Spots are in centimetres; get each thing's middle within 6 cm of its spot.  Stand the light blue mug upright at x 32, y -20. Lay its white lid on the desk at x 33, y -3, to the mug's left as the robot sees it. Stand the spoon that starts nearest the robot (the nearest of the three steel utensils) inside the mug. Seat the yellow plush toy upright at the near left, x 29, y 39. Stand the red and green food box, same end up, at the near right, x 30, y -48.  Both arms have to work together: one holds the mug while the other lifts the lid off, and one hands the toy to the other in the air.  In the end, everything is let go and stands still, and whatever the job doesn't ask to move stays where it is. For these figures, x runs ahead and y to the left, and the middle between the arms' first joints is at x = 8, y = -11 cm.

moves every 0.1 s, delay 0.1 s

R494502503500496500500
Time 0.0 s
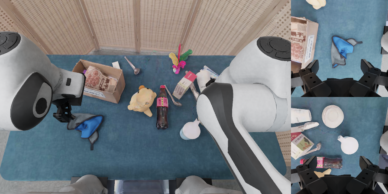C569 R560643291501600498504498400085e561558174 L437643293500600499497499400085e435558175

R488504505501492501500
R474509512502484502500
R465513517503478503500
R455516522503473503500
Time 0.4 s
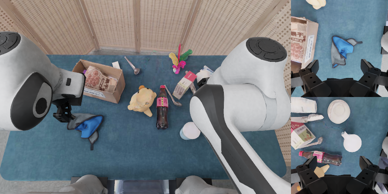C569 R551646295499600501526501403085e563556178 L437643293500600499497499400085e435558175

R452517524503470503500
R450516525503469504500
R450516525504470504500
R451516524504470504500
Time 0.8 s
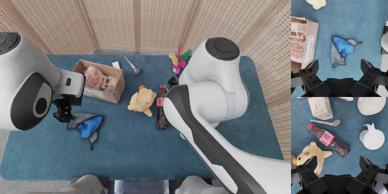C569 R530653304493600505566508425085e565552192 L437643293500600499497499400085e435558175

R451516524503469504500
R455515522502472504500
R460513522502475503500
R473509515502482502500
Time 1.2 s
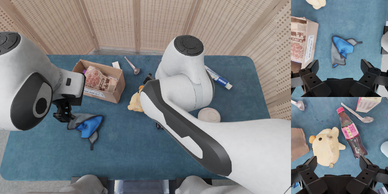C569 R512659313487599505590514460085e562550207 L437643293500600499497499400085e435558175

R482505510501489502500
R494502504501495501500
R497500502
hold
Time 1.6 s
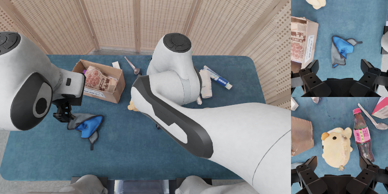C569 R507661315485599505594516469085e560549213 L437643293500600499497499400085e435558175

hold
hold
R499506501
R498511501
R496523502
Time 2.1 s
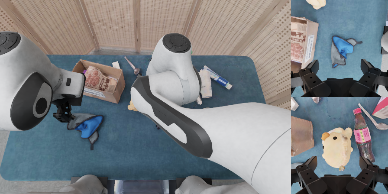C569 R507662315485599505594516469085e558550215 L437643293500600499497499400085e435558175

R494530503
R493533503
R493530503
R496519502
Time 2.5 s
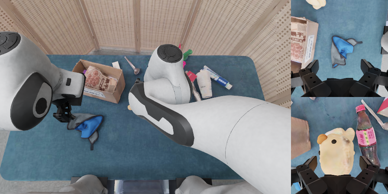C569 R504675316486599505594515469085e555550221 L437643293500600499497499400085e435558175

R497512501
R499504500500500501460
R499502499500500501460
R499501500500500500460
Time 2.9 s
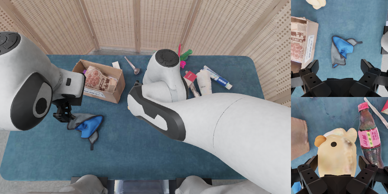C569 R504678316485599505594516469072e553551224 L437643293500600499497499400085e435558175

R500500500500500500460
R500500500500500500460
R500501499500500500460
R500501499500500500460
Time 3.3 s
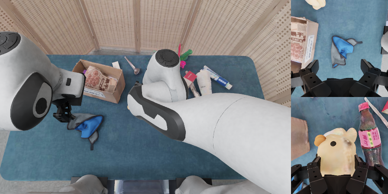C569 R504678316485599505594516469059e553551224 L437643293500600499497499400085e435558175

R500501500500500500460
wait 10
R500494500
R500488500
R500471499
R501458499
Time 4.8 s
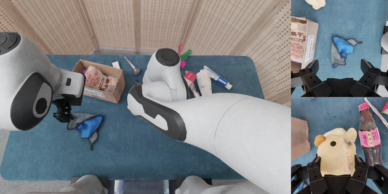C569 R504674317485599505594516469059e555551221 L437643293500600499497499400085e435558175

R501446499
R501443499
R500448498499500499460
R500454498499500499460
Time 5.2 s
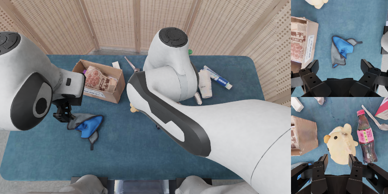C569 R503652316484599505594516469037e559549212 L437643293500600499497499400085e435558175

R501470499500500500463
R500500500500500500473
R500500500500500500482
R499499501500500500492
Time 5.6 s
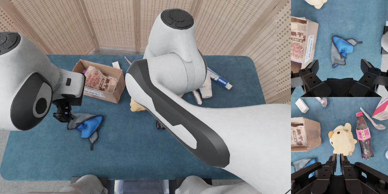C569 R504648316485599504594516469001e561549209 L437643293500600499497499400085e435558175

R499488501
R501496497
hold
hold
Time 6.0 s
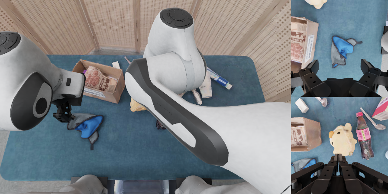C569 R503645317485599505594516469001e561549209 L437643293500600499497499400085e435558175

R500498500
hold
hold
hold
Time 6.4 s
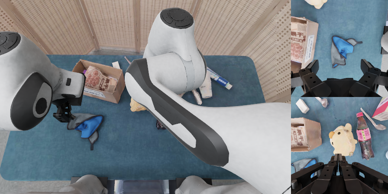C569 R503645317484599505594516469001e561549209 L437643293500600499497499400085e435558175

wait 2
R501504501500498500540
R502509502500495500540
R504521504500489500540
R505529507500486500540
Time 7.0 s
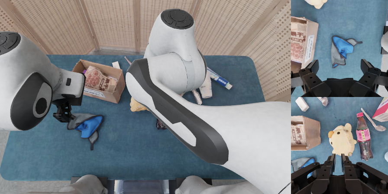C569 R504648317485599503596516477022e560550211 L437643293500600499497499400085e435558175

R505533508500485501540
R505531508501484501540
R504522505501488501540
R502515503500493500536
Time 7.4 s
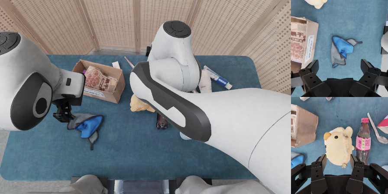C569 R507660320484599500599516498058e558550218 L437643293500600499497499400085e435558175

R500505502500497500527
R499502502500499500518
R500500502500500501509
R500501501
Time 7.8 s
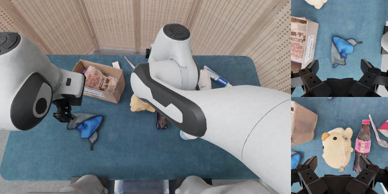C569 R507661320484599500599516500085e557550219 L437643293500600499497499400085e435558175

hold
hold
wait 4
R499506500
R498511500
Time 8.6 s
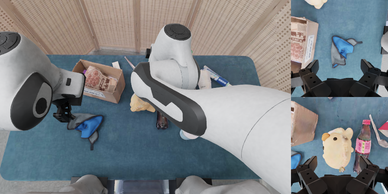C569 R507662320483599500599517500085e557550221 L437643293500600499497499400085e435558175

R495523500
R493530499
R493532499
R495529500
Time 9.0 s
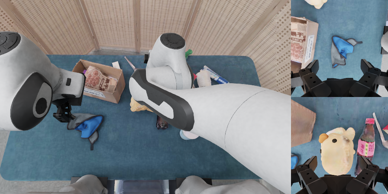C569 R505674320484599500599516500085e554551225 L437643293500600499497499400085e435558175

R496518501
R497512500
R498504500500500500460
R499501500500500500460
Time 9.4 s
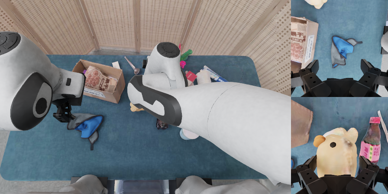C569 R504679320484599500599516500081e552552229 L437643293500600499497499400085e435558175

R499500500500500500460
R499500500500500500460
R500500499500500500460
R500500499500500500460
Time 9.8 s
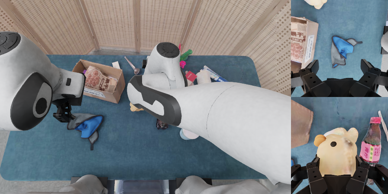C569 R504679320484599500599516500061e552552229 L437643293500600499497499400085e435558175

R500500499500500500460
R500500500500500500460
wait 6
R500500500
hold
hold
hold
R500494500
R500488500
R500472500
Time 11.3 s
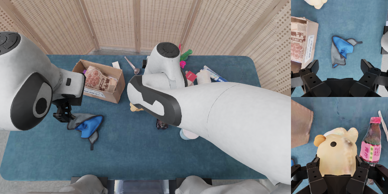C569 R504678320483599500599517500061e553552227 L437643293500600499497499400085e435558175

R501460500
R502447500
R502443500
R501448500
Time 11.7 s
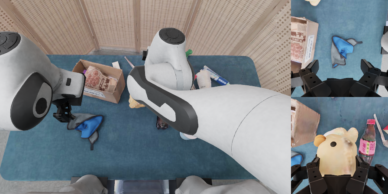C569 R504658320483599500599517500061e557550220 L437643293500600499497499400085e435558175

R501455500
R501472500
R501480501
R501492500
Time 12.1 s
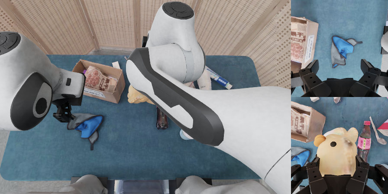C569 R503645320483599500599517500061e560550214 L437643293500600499497499400085e435558175

R501496500
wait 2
R502499500
R502499500
hold
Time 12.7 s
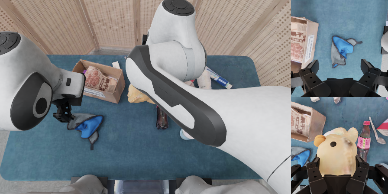C569 R504644320483599500599517500061e560550214 L437643293500600499497499400085e435558175

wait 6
R497500498500496500490
R495500496500492500490
R488499491500484500490
R484499488500477500490
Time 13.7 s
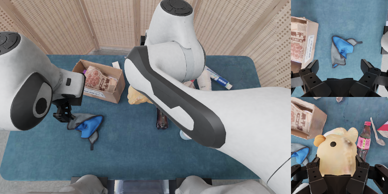C569 R502644318484599498598516513061e559550214 L437643293500600499497499400085e435558175

R480499485500472500490 L501501501500501497470
R479500485499469500490 L503502503499502493470
R479500485499468500490 L506505507498504485473
R478499485499468501490 L508507511497506480483
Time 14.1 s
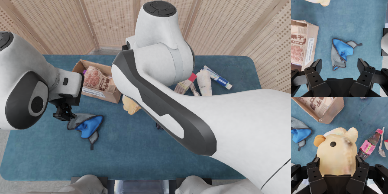C569 R494644311487599491582516555061e558550214 L439643293510599497494498400063e432557178

R479499485500469501490 L509508514496507474492
R479500484499469500490 L511508514495508472500
R478500484500468500490 L512508514495508470500
R478500485500468500490 L511507515495508471500
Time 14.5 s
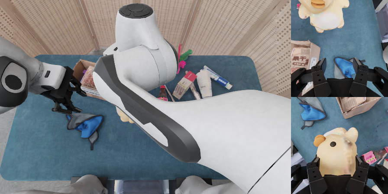C569 R485644303492599486548516586061e556550216 L443647298546588489482497402055e427553193

R479500485500468500490 L509506514496508473500
R480500485499468500490 L508505513497507476500
R480500487499471500490 L506503510498505484500
R483499488500474500490 L504502506498503490500
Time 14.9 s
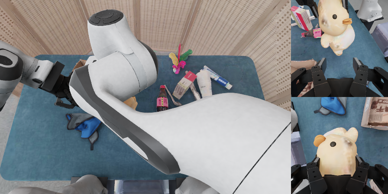C569 R476644296499599484504516599061e553550218 L446650303571567479473500404055e425550211

R488500492500482500490 L502499503499501496500
R492500495500489500490
R497501500499495500490
R498500501
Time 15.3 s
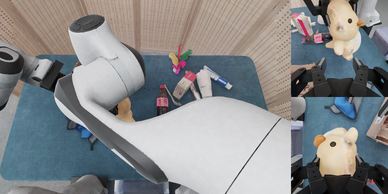C569 R473644294502599484485516598061e552550218 L447650303573564478472500404055e426550216

hold
hold
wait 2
L505503498
L510506497
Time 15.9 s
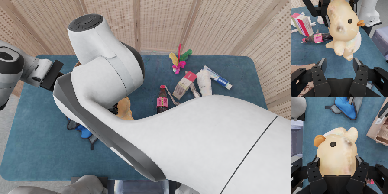C569 R473644294502599484485517598061e551550219 L447650303573564478472500404055e426550216

L520513495501500501500
L527518494
L528520493
L524520493
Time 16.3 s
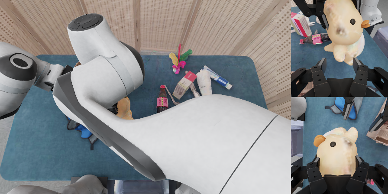C569 R473644294502599483485517597061e551551219 L457656301573565478471500404055e426550215

L515513496
L511509498
L504504500501500500460
L501502500501500500460
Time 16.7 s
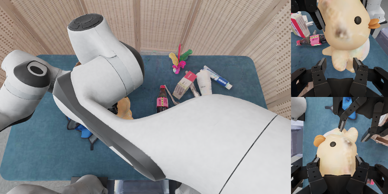C569 R473644294502599483485517597061e551551219 L461660299573565479471501404052e427550215

L500501500500500500460
L501500500500500500460
L501500500500500500468
L501500500500500500478
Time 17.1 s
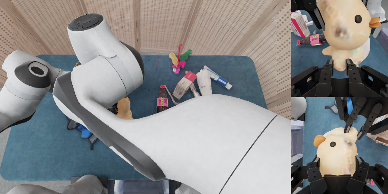C569 R473644294502599483485517597061e551551219 L461660299572566479471501404017e427550215

L500500500500500500483
L500500500500500500484
L500500500500500500484
L500500500500500500485
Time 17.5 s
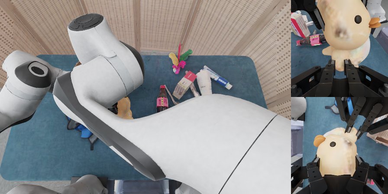C569 R473644294502599483485517597061e551551219 L461660299572566479471501404016e427550215

R500500500501500500524
R500500500501500500524
R500500500500500500524
R501500499500500499518
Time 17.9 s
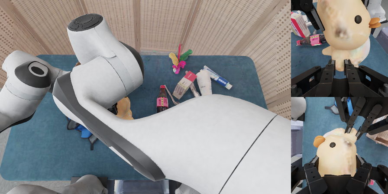C569 R472644294502599484485516598076e551551219 L461660299572566479471501404015e427550215

R502501500500500499509
hold
hold
hold
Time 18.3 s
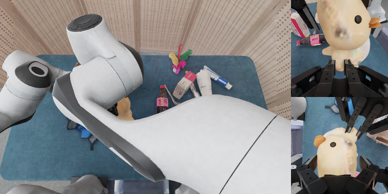C569 R473644294503599484485516598085e551550219 L461660299572566479471501404015e427550215

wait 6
R500492501
R499484502
R505473506499505500500 L493501498
R511469509499509499500 L486502495500498500490
R525478515498516498500 L468504489500496500490
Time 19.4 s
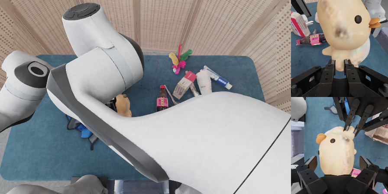C569 R475635297502599484492516598085e552550219 L459661299572566480473501404015e426550214

R532489517497523497500 L457504484500495499490
R541502519496528496500 L445505480500495499490
R543506519496530496500 L441505479500494499490
R544507519497531496500 L440507479500494500490
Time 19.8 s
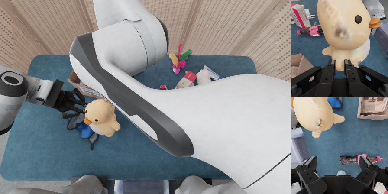C569 R491634305501598479532520593085e555550219 L437663292574566486481500402015e424550211

R543507519497531496500 L440507479500494499490
R542508519497531496500 L441507480500494499490
R541511519496531496500 L440506480500494499490
R540515521496531496491 L440507480500494500490
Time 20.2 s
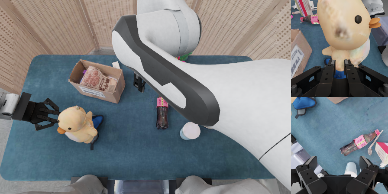C569 R509638314497597475572520567085e557550221 L412666284576565494492501400015e421551214

R538518522497531496491 L441509480500494500490
R537520522497531496494 L442514482500494499490
R536521522497530496500 L443516482500494499490
R536522523496531496500 L442518483500494499490
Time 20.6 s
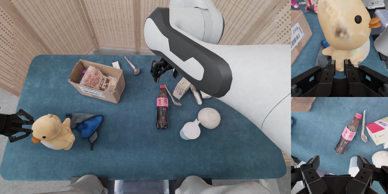C569 R526646323491596474595516526076e557552227 L387672275576565502502500400015e417554228

R536521523497531496500 L443518483500494499490
R536520523497531496500 L444520484501494498490
R536520523497531496500 L446522485501494499490
R536521524497531496500 L458527489500495499490
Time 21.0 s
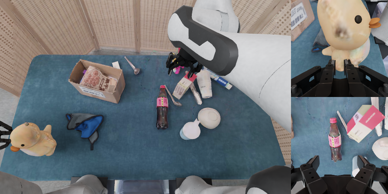C569 R542655332485596475597509479076e558554236 L363681268575565509511500401015e407564247

R537522525497531496500 L468530492500497499490
R533519522497528496500 L485530498
R530517520497525497500 L493528501
R519511514498518498500 L500517502
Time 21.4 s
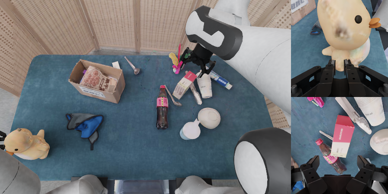C569 R557664341481596478580502440076e558557244 L355693265576564510514499401015e398574256

R512507509499511499500 L500509501
R503501504500505500500
R500499502
hold
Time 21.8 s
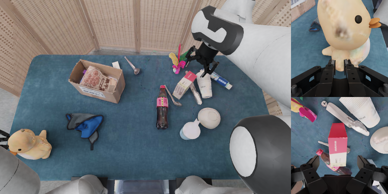C569 R560666344480596479574500433076e559559247 L355695265576565510514499401015e396576257

hold
hold
hold
hold
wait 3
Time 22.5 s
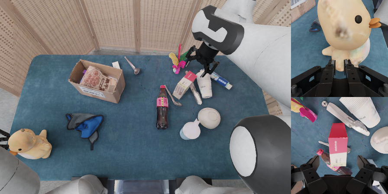C569 R560666344480596479574501433076e559559247 L355695265576564511514500401015e396576257

hold
hold
R499504499 L500500500500499500540
R498508499 L500500500500499500540
R496517497 L500501500500500500540
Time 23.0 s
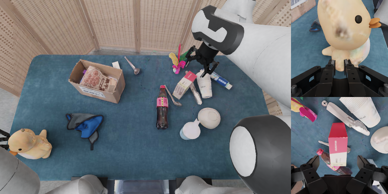C569 R560667343480596479574501433076e559559248 L355695265576564511515500401025e396576257

R495524496 L500501500500500500530
R493530494 L496498499500500500521
R493532494 L493494498500500500512
R494528495 L485486497
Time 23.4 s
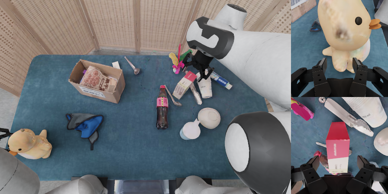C569 R558678341480596478574500433076e558560250 L354695265575565512515500401055e396576256

R495523496 L480481497
R497514497 L477470496
R498509498 L479463496
R499504499500500500460 L487451498
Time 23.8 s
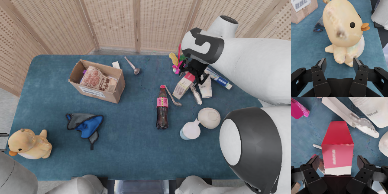C569 R556685339480596479574500433076e557561251 L345684264575565512515501401055e395574252

R499502500500500500460 L493445499
R499501501500500500460 L499446499
R499501501500500500460 L500451499
R499501501500500500460 L502467500
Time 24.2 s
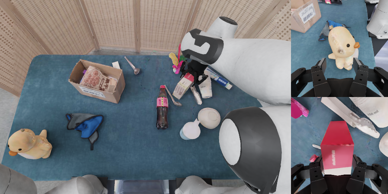C569 R556685340480596479574500433045e557561252 L343662264575565512515501401055e398568246

R499502500500500500460 L501479500
R499502500500500500460 L501493499
R499502500500500500460 L500498499
R499494500500500500460
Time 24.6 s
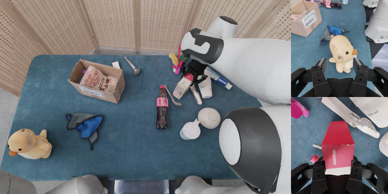C569 R556685340480596478574500433041e557561251 L343657264576565511515501401055e399565243

R500486500
R500464500
R501446499
R502438499
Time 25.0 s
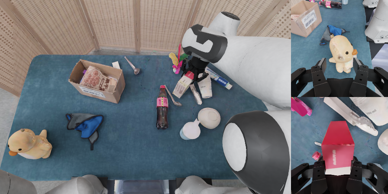C569 R556673340479596479574501433041e558559247 L343657264576564511515500401055e399565243

R502443498
R502460499
R502472499
R502488499
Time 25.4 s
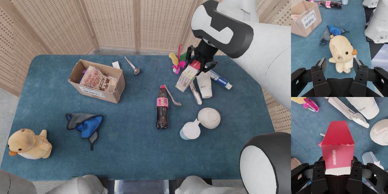C569 R556656340479595479574501433041e560556241 L343657264576564511515500401055e399565243

R502496499
R501497499
R501497499
R502497500
R502497500
R501497499
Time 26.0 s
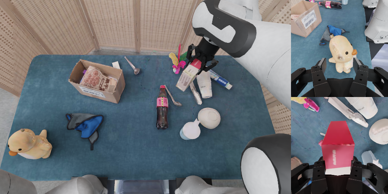C569 R556655340480596478574501433041e560555240 L343657264576564511514500401055e399565243

R500498499
hold
hold
hold
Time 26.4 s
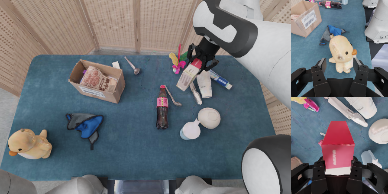C569 R556655340480595478574500433041e560555239 L343657264576564511514500401055e400565243

R505500494 L508500503500501502530
R509500488500501500490 L516500506501502504530
R521499473501504500490 L537501513501504508527
R529498464501506500490 L550501516501505511518
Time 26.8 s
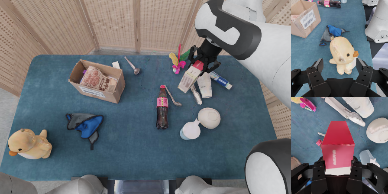C569 R560655335479595479572500431041e562554234 L349657266573568509511502401076e406560235

R536499452501507500490 L563502519501507514509
R538499450500507500490 L565502520502507516500
R538499449501507500490 L566502520502507516500
R539498449501507500490 L565502521502507516500
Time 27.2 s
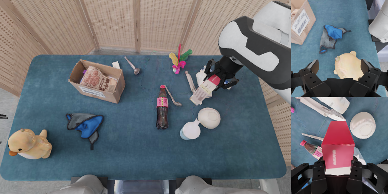C569 R576654315477595481564500423041e567550217 L376657275558581504499506400085e421552209

R536500448501507500490 L564503521501508516500
R532502446500507500490 L564503523501507516500
R523506443500508500490 L565502519502507515500
R517507441500508499490 L565502515502507515500
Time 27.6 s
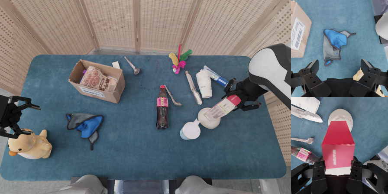C569 R589655293475595484555500417041e569552196 L403657284541591499486506401085e429554187

R511513442501507499490 L565503508502507516500
R508518445501506500490 L566504504502507516500
R505531459501505500490 L567505499503507516500
R504541471500503500490 L567504498503507516500
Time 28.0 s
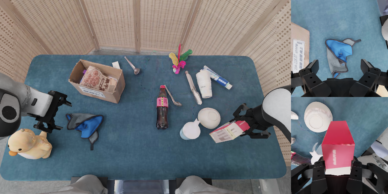C569 R593662270474596486547500412041e567555180 L430659286520598498473503404085e433558176

R501547489 L563503499503506514500
R501547497 L557503500502506513500
R502536503 L538503500501504509500
R501526502 L526502501501502506500
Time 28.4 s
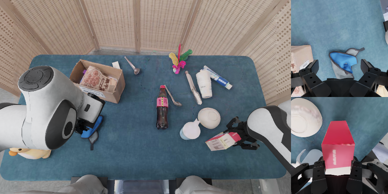C569 R593681267474596486546499411041e567554183 L454660285502600499463500407085e434559173

R500512502 L509500502
R500507501 L502500501
R500503501501500500534
R500501502501500500534
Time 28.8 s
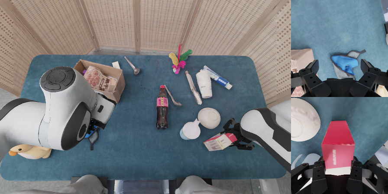C569 R593684267474596487546500411041e569553188 L456660285500600499463499407085e434558174

R500500501500500500534
R500500500500500500527
R499500500500500500518
R499500500500500500509
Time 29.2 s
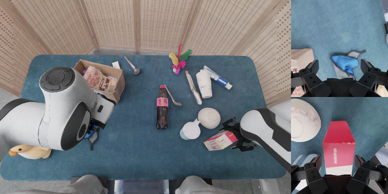C569 R594684267474596487546500411075e569553188 L456660285500600500463500407085e434559174

hold
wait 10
R502494501
R504487502
R506473506499499501500
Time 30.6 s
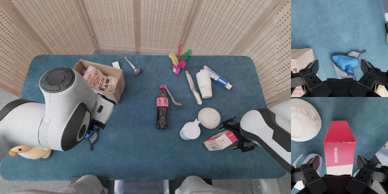C569 R594682268474596487546501411076e569553187 L456660285500600500463500407085e434559174

R507464508498498502500
R497466519495494505500
R487473527493490508500
R473490539489484512469
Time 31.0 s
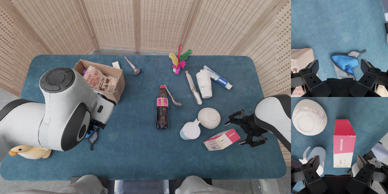C569 R592669274469593480554499416076e569553193 L456660285500600500463500407085e434559174

R469500545487481514469
R467510548486481515472
R471512548486482515482
R477521535489486512491
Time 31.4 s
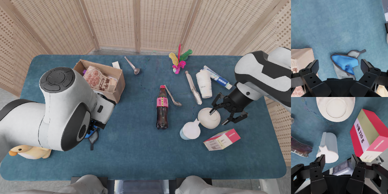C569 R577672292461579453575498434045e568553226 L456660285500600500463500407085e434559174

R482530525492489509500
R488539507496494505500
R492540499498498502500
R498531497
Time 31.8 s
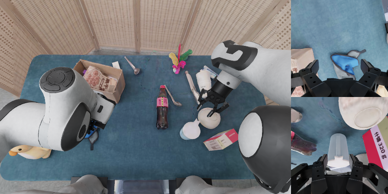C569 R571686297460572443582500442045e563560249 L456660285500600500463500407085e434559174

R499521497
R500509500
R501504500
R502501500
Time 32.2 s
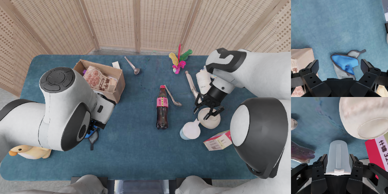C569 R570692296460572443582500442045e562562253 L456660285500600500463500407085e434559174

R502501500
R502501500
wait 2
R499504498
R497507496
R493514491
R490518488
R489519487
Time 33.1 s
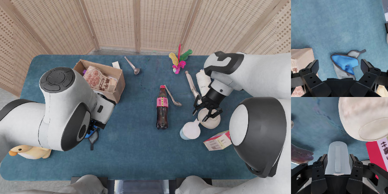C569 R568696293460572443582500442045e562562253 L456660285500600500463500407085e434559174

R490517488
R493511493
R495508495
R498504499500500500460
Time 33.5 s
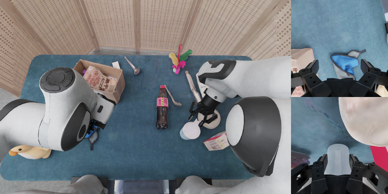C569 R565701289460572443582500442045e561563254 L456660285500600500463500407085e434559174

R499502499500500500460
R500500500500500500460
R499500500500500501468
R499500500500500501478
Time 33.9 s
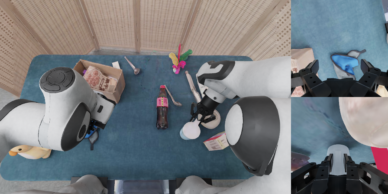C569 R565702289460572443582500443013e561563254 L456660285500600500463500407085e434559174

R500500500500500500487
R500500500500500500488
R500500500500500500488
R500496500500500500488
R500492500
R500485500
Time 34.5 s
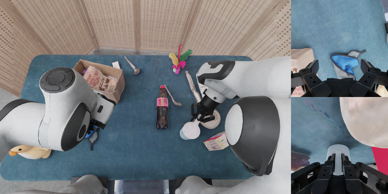C569 R565701289460572443582500442012e561562253 L456660285500600500463500407085e434559174

R501481500
R500484499
R500488499
R500494498
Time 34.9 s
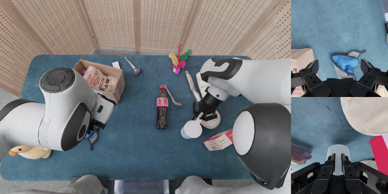C569 R565695289460572443582501442012e562560250 L456660285500600500463500407085e434559174

R500497499
hold
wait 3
R494499495500502500490 L506500498
R488499491500505500490 L512500496
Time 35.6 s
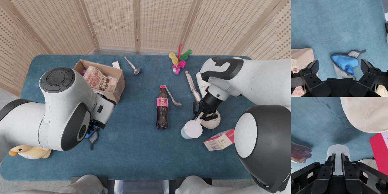C569 R565694289459572443581500442012e562559247 L456660285500600500463500407085e434559174

R474499483501511500490 L528501491
R464500477501515500490 L537502487
R452501471501519500490 L547502483
R447501470501521500490 L549502483
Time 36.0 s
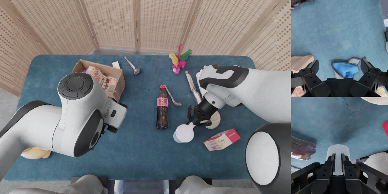C569 R551694280449571452568500426012e563555238 L470661280500600500463500407085e433559174

R446503475501520500490 L551502483
R449505479501519499490 L551503483
R462510488501514499490 L551503484
R473514492501509500490 L550503484
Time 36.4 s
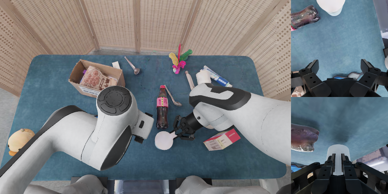C569 R531696270439572468547500411012e563551227 L490662273500600500463500407085e433557177

R488514498500505500490 L546508486
R496514501 L541513487
R500510502 L534521489
R499506503 L529525491
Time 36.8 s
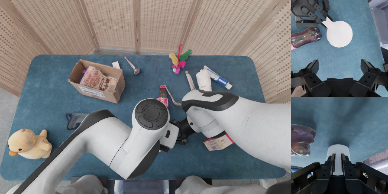C569 R528701269437572470543500410012e561552229 L507667267500600500463500407085e437554185

R499503502 L524526493
L522525494
L515517497
L510511498
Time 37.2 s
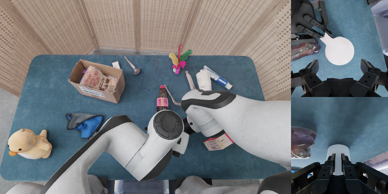C569 R528701270437572470543500410012e560552231 L515676264500600500463500407085e442552193

L504503500
L502501500
hold
hold
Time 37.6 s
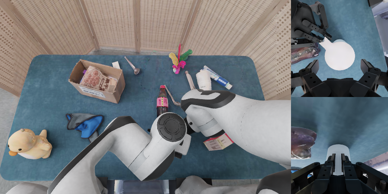C569 R528702270437572470543500410012e560552231 L516677264500600500463500407085e444551196

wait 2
L501503500
L501506500
L500512500
L499516500
L499519499
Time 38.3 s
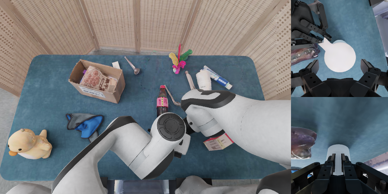C569 R528702270437572470543500410012e560552231 L516681264500600500463500407085e445551199

L500519500
L500517500
L500515501
L500510500
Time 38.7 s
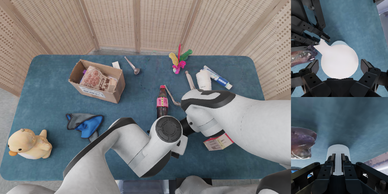C569 R528702270437572470543500410012e560552231 L516688264500600500463500407085e448551205

L500506500
L500502500500500500460
L499501500500500500460
L500501500500500500460
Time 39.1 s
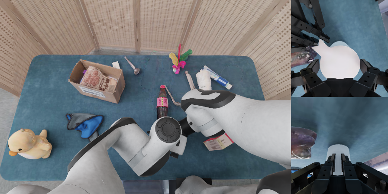C569 R528702270437572471543500409012e560552231 L516689264500600500463500407077e449551207

L499502499500500500460
L499502500500500500460
L499502500500500500460
L499500500
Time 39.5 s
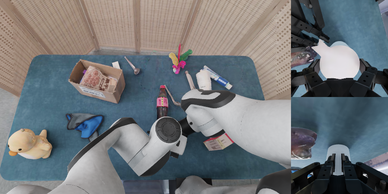C569 R528702270437572471543500409012e560552231 L516689264500600500463500407077e449551206

L499499500
L499493500
L499488500
L500480500
R503502500 L502475500
R505504501 L502476500
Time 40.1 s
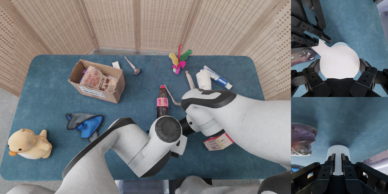C569 R528701270437572470542500409012e560552231 L516684264500600500463500407077e447551202

R502502500 L499484498
L499495499
L500498499
L500498499
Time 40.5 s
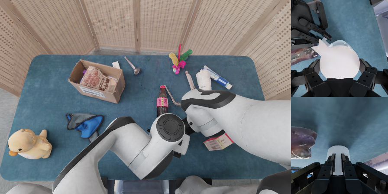C569 R528702270437572470543500410012e560552231 L516680264500600500463500407077e445551198

L500498499
hold
hold
hold
hold
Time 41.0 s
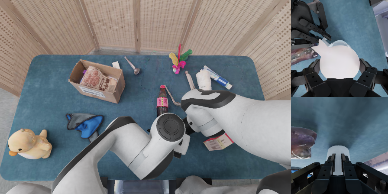C569 R528702270437572470543500410012e560552231 L516680264500600500463500407077e444551197

hold
L492500502
L484500505
R500500500500500500528 L463501512
R500500500500500500528 L450501517
R500500500500500500528 L440506520
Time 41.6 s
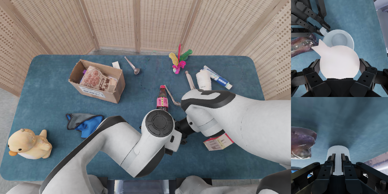C569 R528702270437572470543500410021e560552231 L503680268500600500463500407077e442552194

R500500500500500500519 L441511520
R503496501500500500510 L450527518
R507492503 L457538516
R515482508501499500500 L474550510
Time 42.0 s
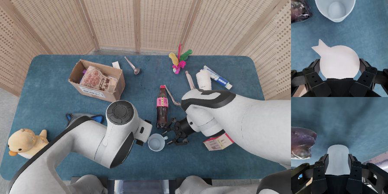C569 R529701270438572470543500410040e561552229 L482689275500600499463499407077e441552199

R520475512 L485554508
R523471523502493500500 L496549505
R522473532503486499500 L500543503
R514480547505478497500 L502528503
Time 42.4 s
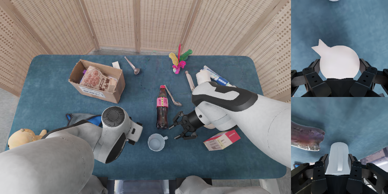C569 R538690279441574467552503415040e563552227 L477709277500600499463499407077e446551224

R508486555506473497500 L502520502
R498494560507470497490 L501510502
R494498562507470497490 L502506501
R491500563507470497493 L502502500501500500514
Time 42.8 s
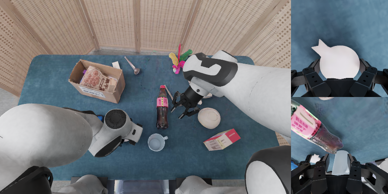C569 R539687303462581455583508444030e557556241 L478714277500600500463499407077e446554237

R490501563507470497500 L501501500500500500509
R489501564507470497500 L501501500500500499509
R489501563507470497500
R490506561508470497500
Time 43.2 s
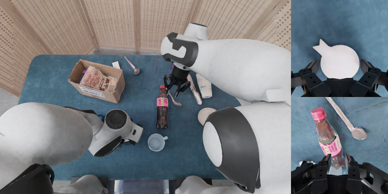C569 R535687329487587453599508487030e549567258 L477714277500600500463500407085e446554237

R491512560508470497500 L502501499
R493521550507472497500
R494525544506475497500
R496520529504483498500
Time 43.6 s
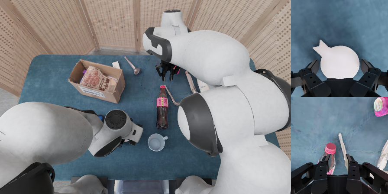C569 R532695350510592461596502529030e543578269 L478715277500600500463500407085e446554238

R498513519503490499500
R499503508502495501500
R498500503
R498499499
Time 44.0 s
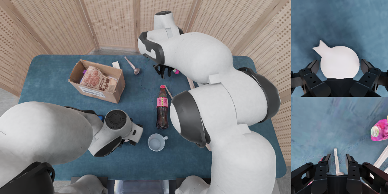C569 R532699356514593465593500538030e541583273 L478715277500600500463500407085e446554238

R498499499
R498499500
R498499500
hold
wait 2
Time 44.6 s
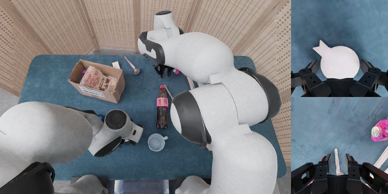C569 R532698355514593465593501538030e541583272 L478715277500600500463500407085e446554238

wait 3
R500504499 L500496500
R500507497 L500492500
R501515494 L498478500
R502520493 L498467498
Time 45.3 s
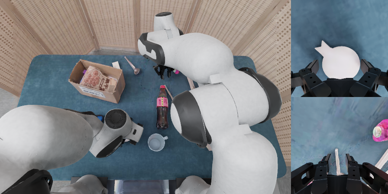C569 R532701354513593465593501538030e541583273 L478712278501600500463500407085e446553229

R503523493500499500500 L497452501499500499500e500488412
R503522493 L496441504498500496500e489494406
R503517495 L492441514496500490500
R503514496 L484451523493500486500
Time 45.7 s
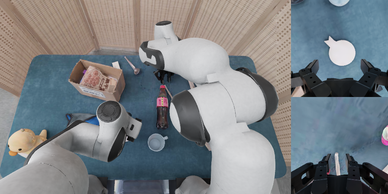C569 R533709351513593465592501539030e541584273 L476690280505600499463501407085e444550205

R504509498 L477460531491500480500
R505507498 L474460532491501477500
R508503500 L466463524491501476500
R510502500 L460468518490500476500
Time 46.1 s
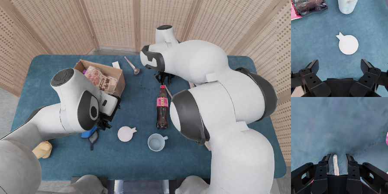C569 R534712350513593465592501538030e542585274 L464674293535593487464501407085e437550203

R512500500 L452471511490500476500
R512500498 L449473507491501476500
R511500498 L452475504493501479500
R510500497 L458478505493501482500
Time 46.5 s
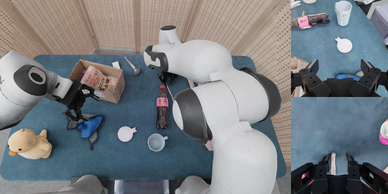C569 R539712349513593465592501538030e543584274 L443664296562575477466500406085e431550214

R507500498 L473484504495501487500
R505499498 L483489503497501491500
R503500499 L496495501500500496500
R502500500 L501496500
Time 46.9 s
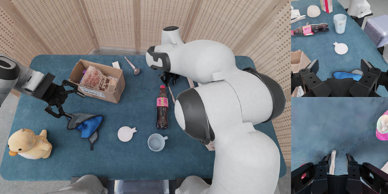C569 R540712349513593465592501538030e544583273 L434660297571565473465499406085e428551223

L502498501
L502498500
L502498500
L502498500
L502499500
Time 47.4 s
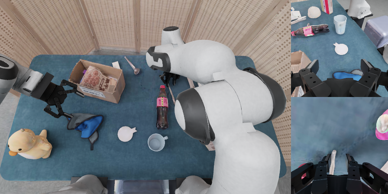C569 R541712349513593465592501539030e544583273 L434659297571565473465500406085e428551223

hold
hold
hold
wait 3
R501500497498502499487
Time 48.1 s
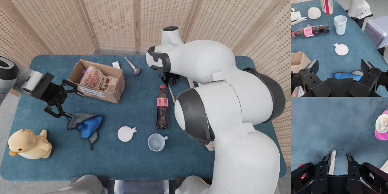C569 R541712349514593465592501539030e544583274 L435659297572565473465500406085e428551223

R501500495496505498487
R501500491493508498490
R500500489491510498500
R501501489491509498500
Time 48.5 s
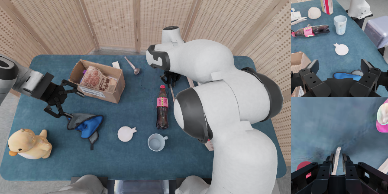C569 R542712345513589456596501529017e544585275 L435659297572565473465500406085e428551223

R500501492493507498500
R499502495496504499500
R499502497
R500502498500501501483
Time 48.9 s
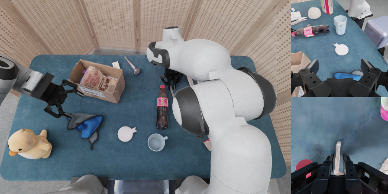C569 R542712342512586450597500523017e544588277 L435659297572565473465500406085e428551223

R500502499500501501483
R500502499500501500486
R500502499500500500490
R500502499500500500491
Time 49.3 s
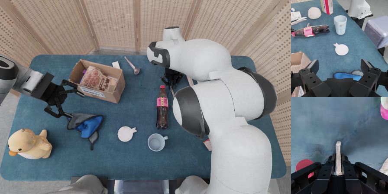C569 R542712342511586449598500522010e544587276 L435659297572565473465500406085e428551223

R500502499500500500491
R500499499
R500496499
R500485498
R500473497
R501463495
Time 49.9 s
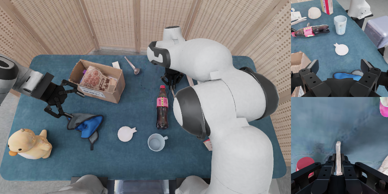C569 R542707342511586450598500522009e545585275 L435659297572565473465500406085e428551223

R501463494
R501473495
R501480496
R500491497
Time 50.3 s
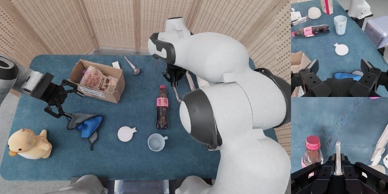C569 R542696340511586450598500522009e546579270 L435659297572565473465500406085e428551223

R500496498
hold
hold
R500498501
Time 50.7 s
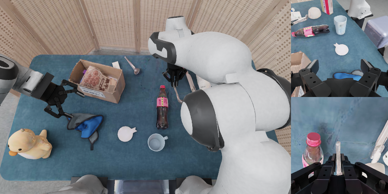C569 R542695340511586450598500522009e546578270 L435659297572565473465500406085e428551223

R500498501
hold
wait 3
R499495497502502499491
R498491493505505497491
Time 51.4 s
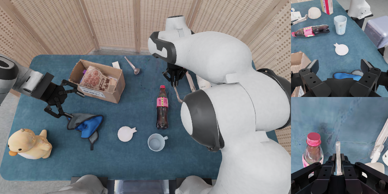C569 R542695340511586450598499521009e546575267 L435659297572565473465500406085e428551223

R495480485510510493491
R494474478513514490491
R492466472517517488491
R492464470519519487491
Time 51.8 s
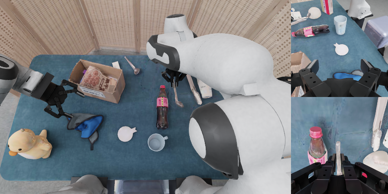C569 R540684333514592463599484499009e548565253 L435659297572565473465500406085e428551223

R492463469519520486491
R492463470519520486491
R493466471519520486491
R492468468519520487491
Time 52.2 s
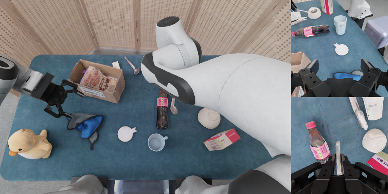C569 R536667321526595484588470464009e554553230 L435659297572565473465500406085e428551223

R490475463519521487491
R489480460519521486491
R487488456518520485491
R486493454518520486491
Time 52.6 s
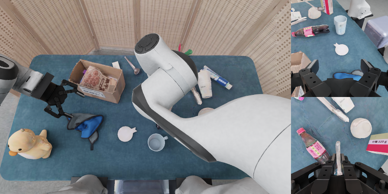C569 R532658305542591499565469431009e560550213 L435659297572565473465500406085e428551223

R486494453519520486491
R487493453519520486491
R486492453518520486491
R485493454518521487491
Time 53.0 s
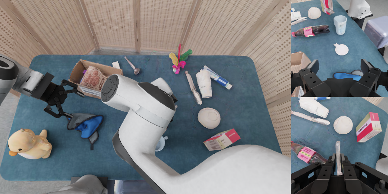C569 R526655285561579508536481408009e560550204 L435659297572565473465500406085e428551223

R486494458516519488491
R487495462514517489491
R490497474509512493491
R493498483505507496491
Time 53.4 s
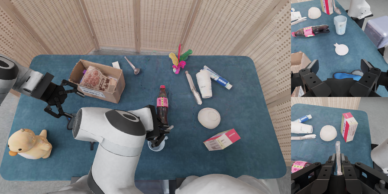C569 R522652270574566507511499401009e557550203 L435659297572565473465500406085e428551223

R497499494502503499491
R499500497
R499502499
R499502499
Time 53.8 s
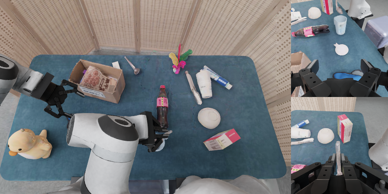C569 R521651268575565507509501400009e556550204 L435659297572565473465500406085e428551223

R499502499
R499502499
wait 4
R500504500
R500509500
R500521500
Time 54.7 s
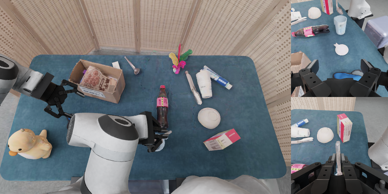C569 R521653268575566506509500400009e555550206 L435659297572565473465500406085e428551223

R501530500
R501540500
R501544501
R501542501
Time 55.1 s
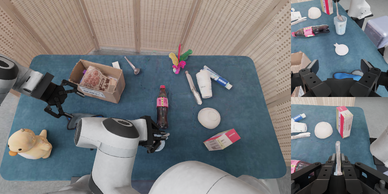C569 R521668268575566506508500400009e550550212 L435659297572565473465500406085e428551223

R501538502
R500528502
R500522501
R500513501
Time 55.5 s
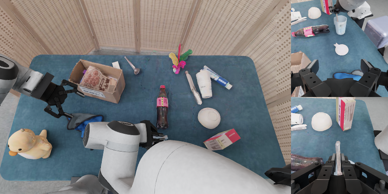C569 R521681268575566506508500400009e544552220 L435659297572565473465500406085e428551223

R500508501
R501503501501500500540
R501501501500500500540
R501500501500500500540
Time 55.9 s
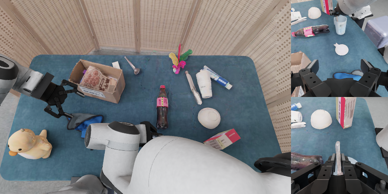C569 R521683268575566506508500400020e542553223 L435659297572565473465500406085e428551223

R501500500500500500535
R500500500500500500526
R500500500500500500518
R500500500500500500509
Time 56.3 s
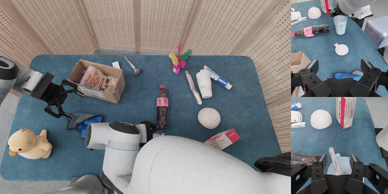C569 R521683268575566506508500400055e542553223 L435659297572565473465500406085e428551223

hold
hold
R494494500
R489487499
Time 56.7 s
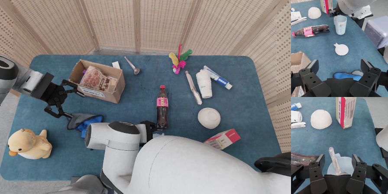C569 R520683268575566506508500400055e542552222 L435659297572565473465500406085e428551223

R480469500
R475456501
R479447506500500499530
R487447509500500499530
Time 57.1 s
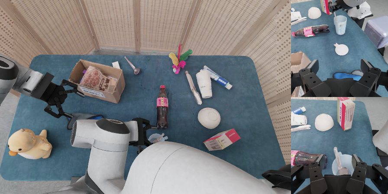C569 R511667269575565507508501400058e544552218 L435659297572565473465500406085e428551223

R496462509499500500527
R499475506499500501518
R502491502499500500509
R501498501
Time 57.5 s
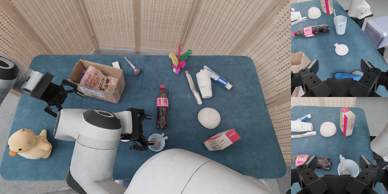C569 R510656272575566506508500400085e547551214 L435659297572565473465500406085e428551223

hold
hold
hold
hold
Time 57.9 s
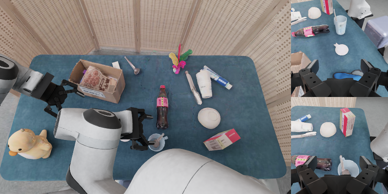C569 R510656272575566506508500400085e547551214 L435659297572565473465500406085e428551223

hold
hold
hold
hold
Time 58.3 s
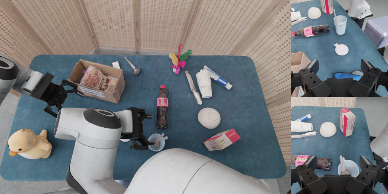C569 R510656272575566506508500400085e547551214 L435659297572565473465500406085e428551223

hold
hold
hold
hold
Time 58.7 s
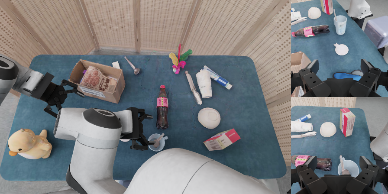C569 R510656272575566506508500400085e547551214 L435659297572565473465500406085e428551223

done
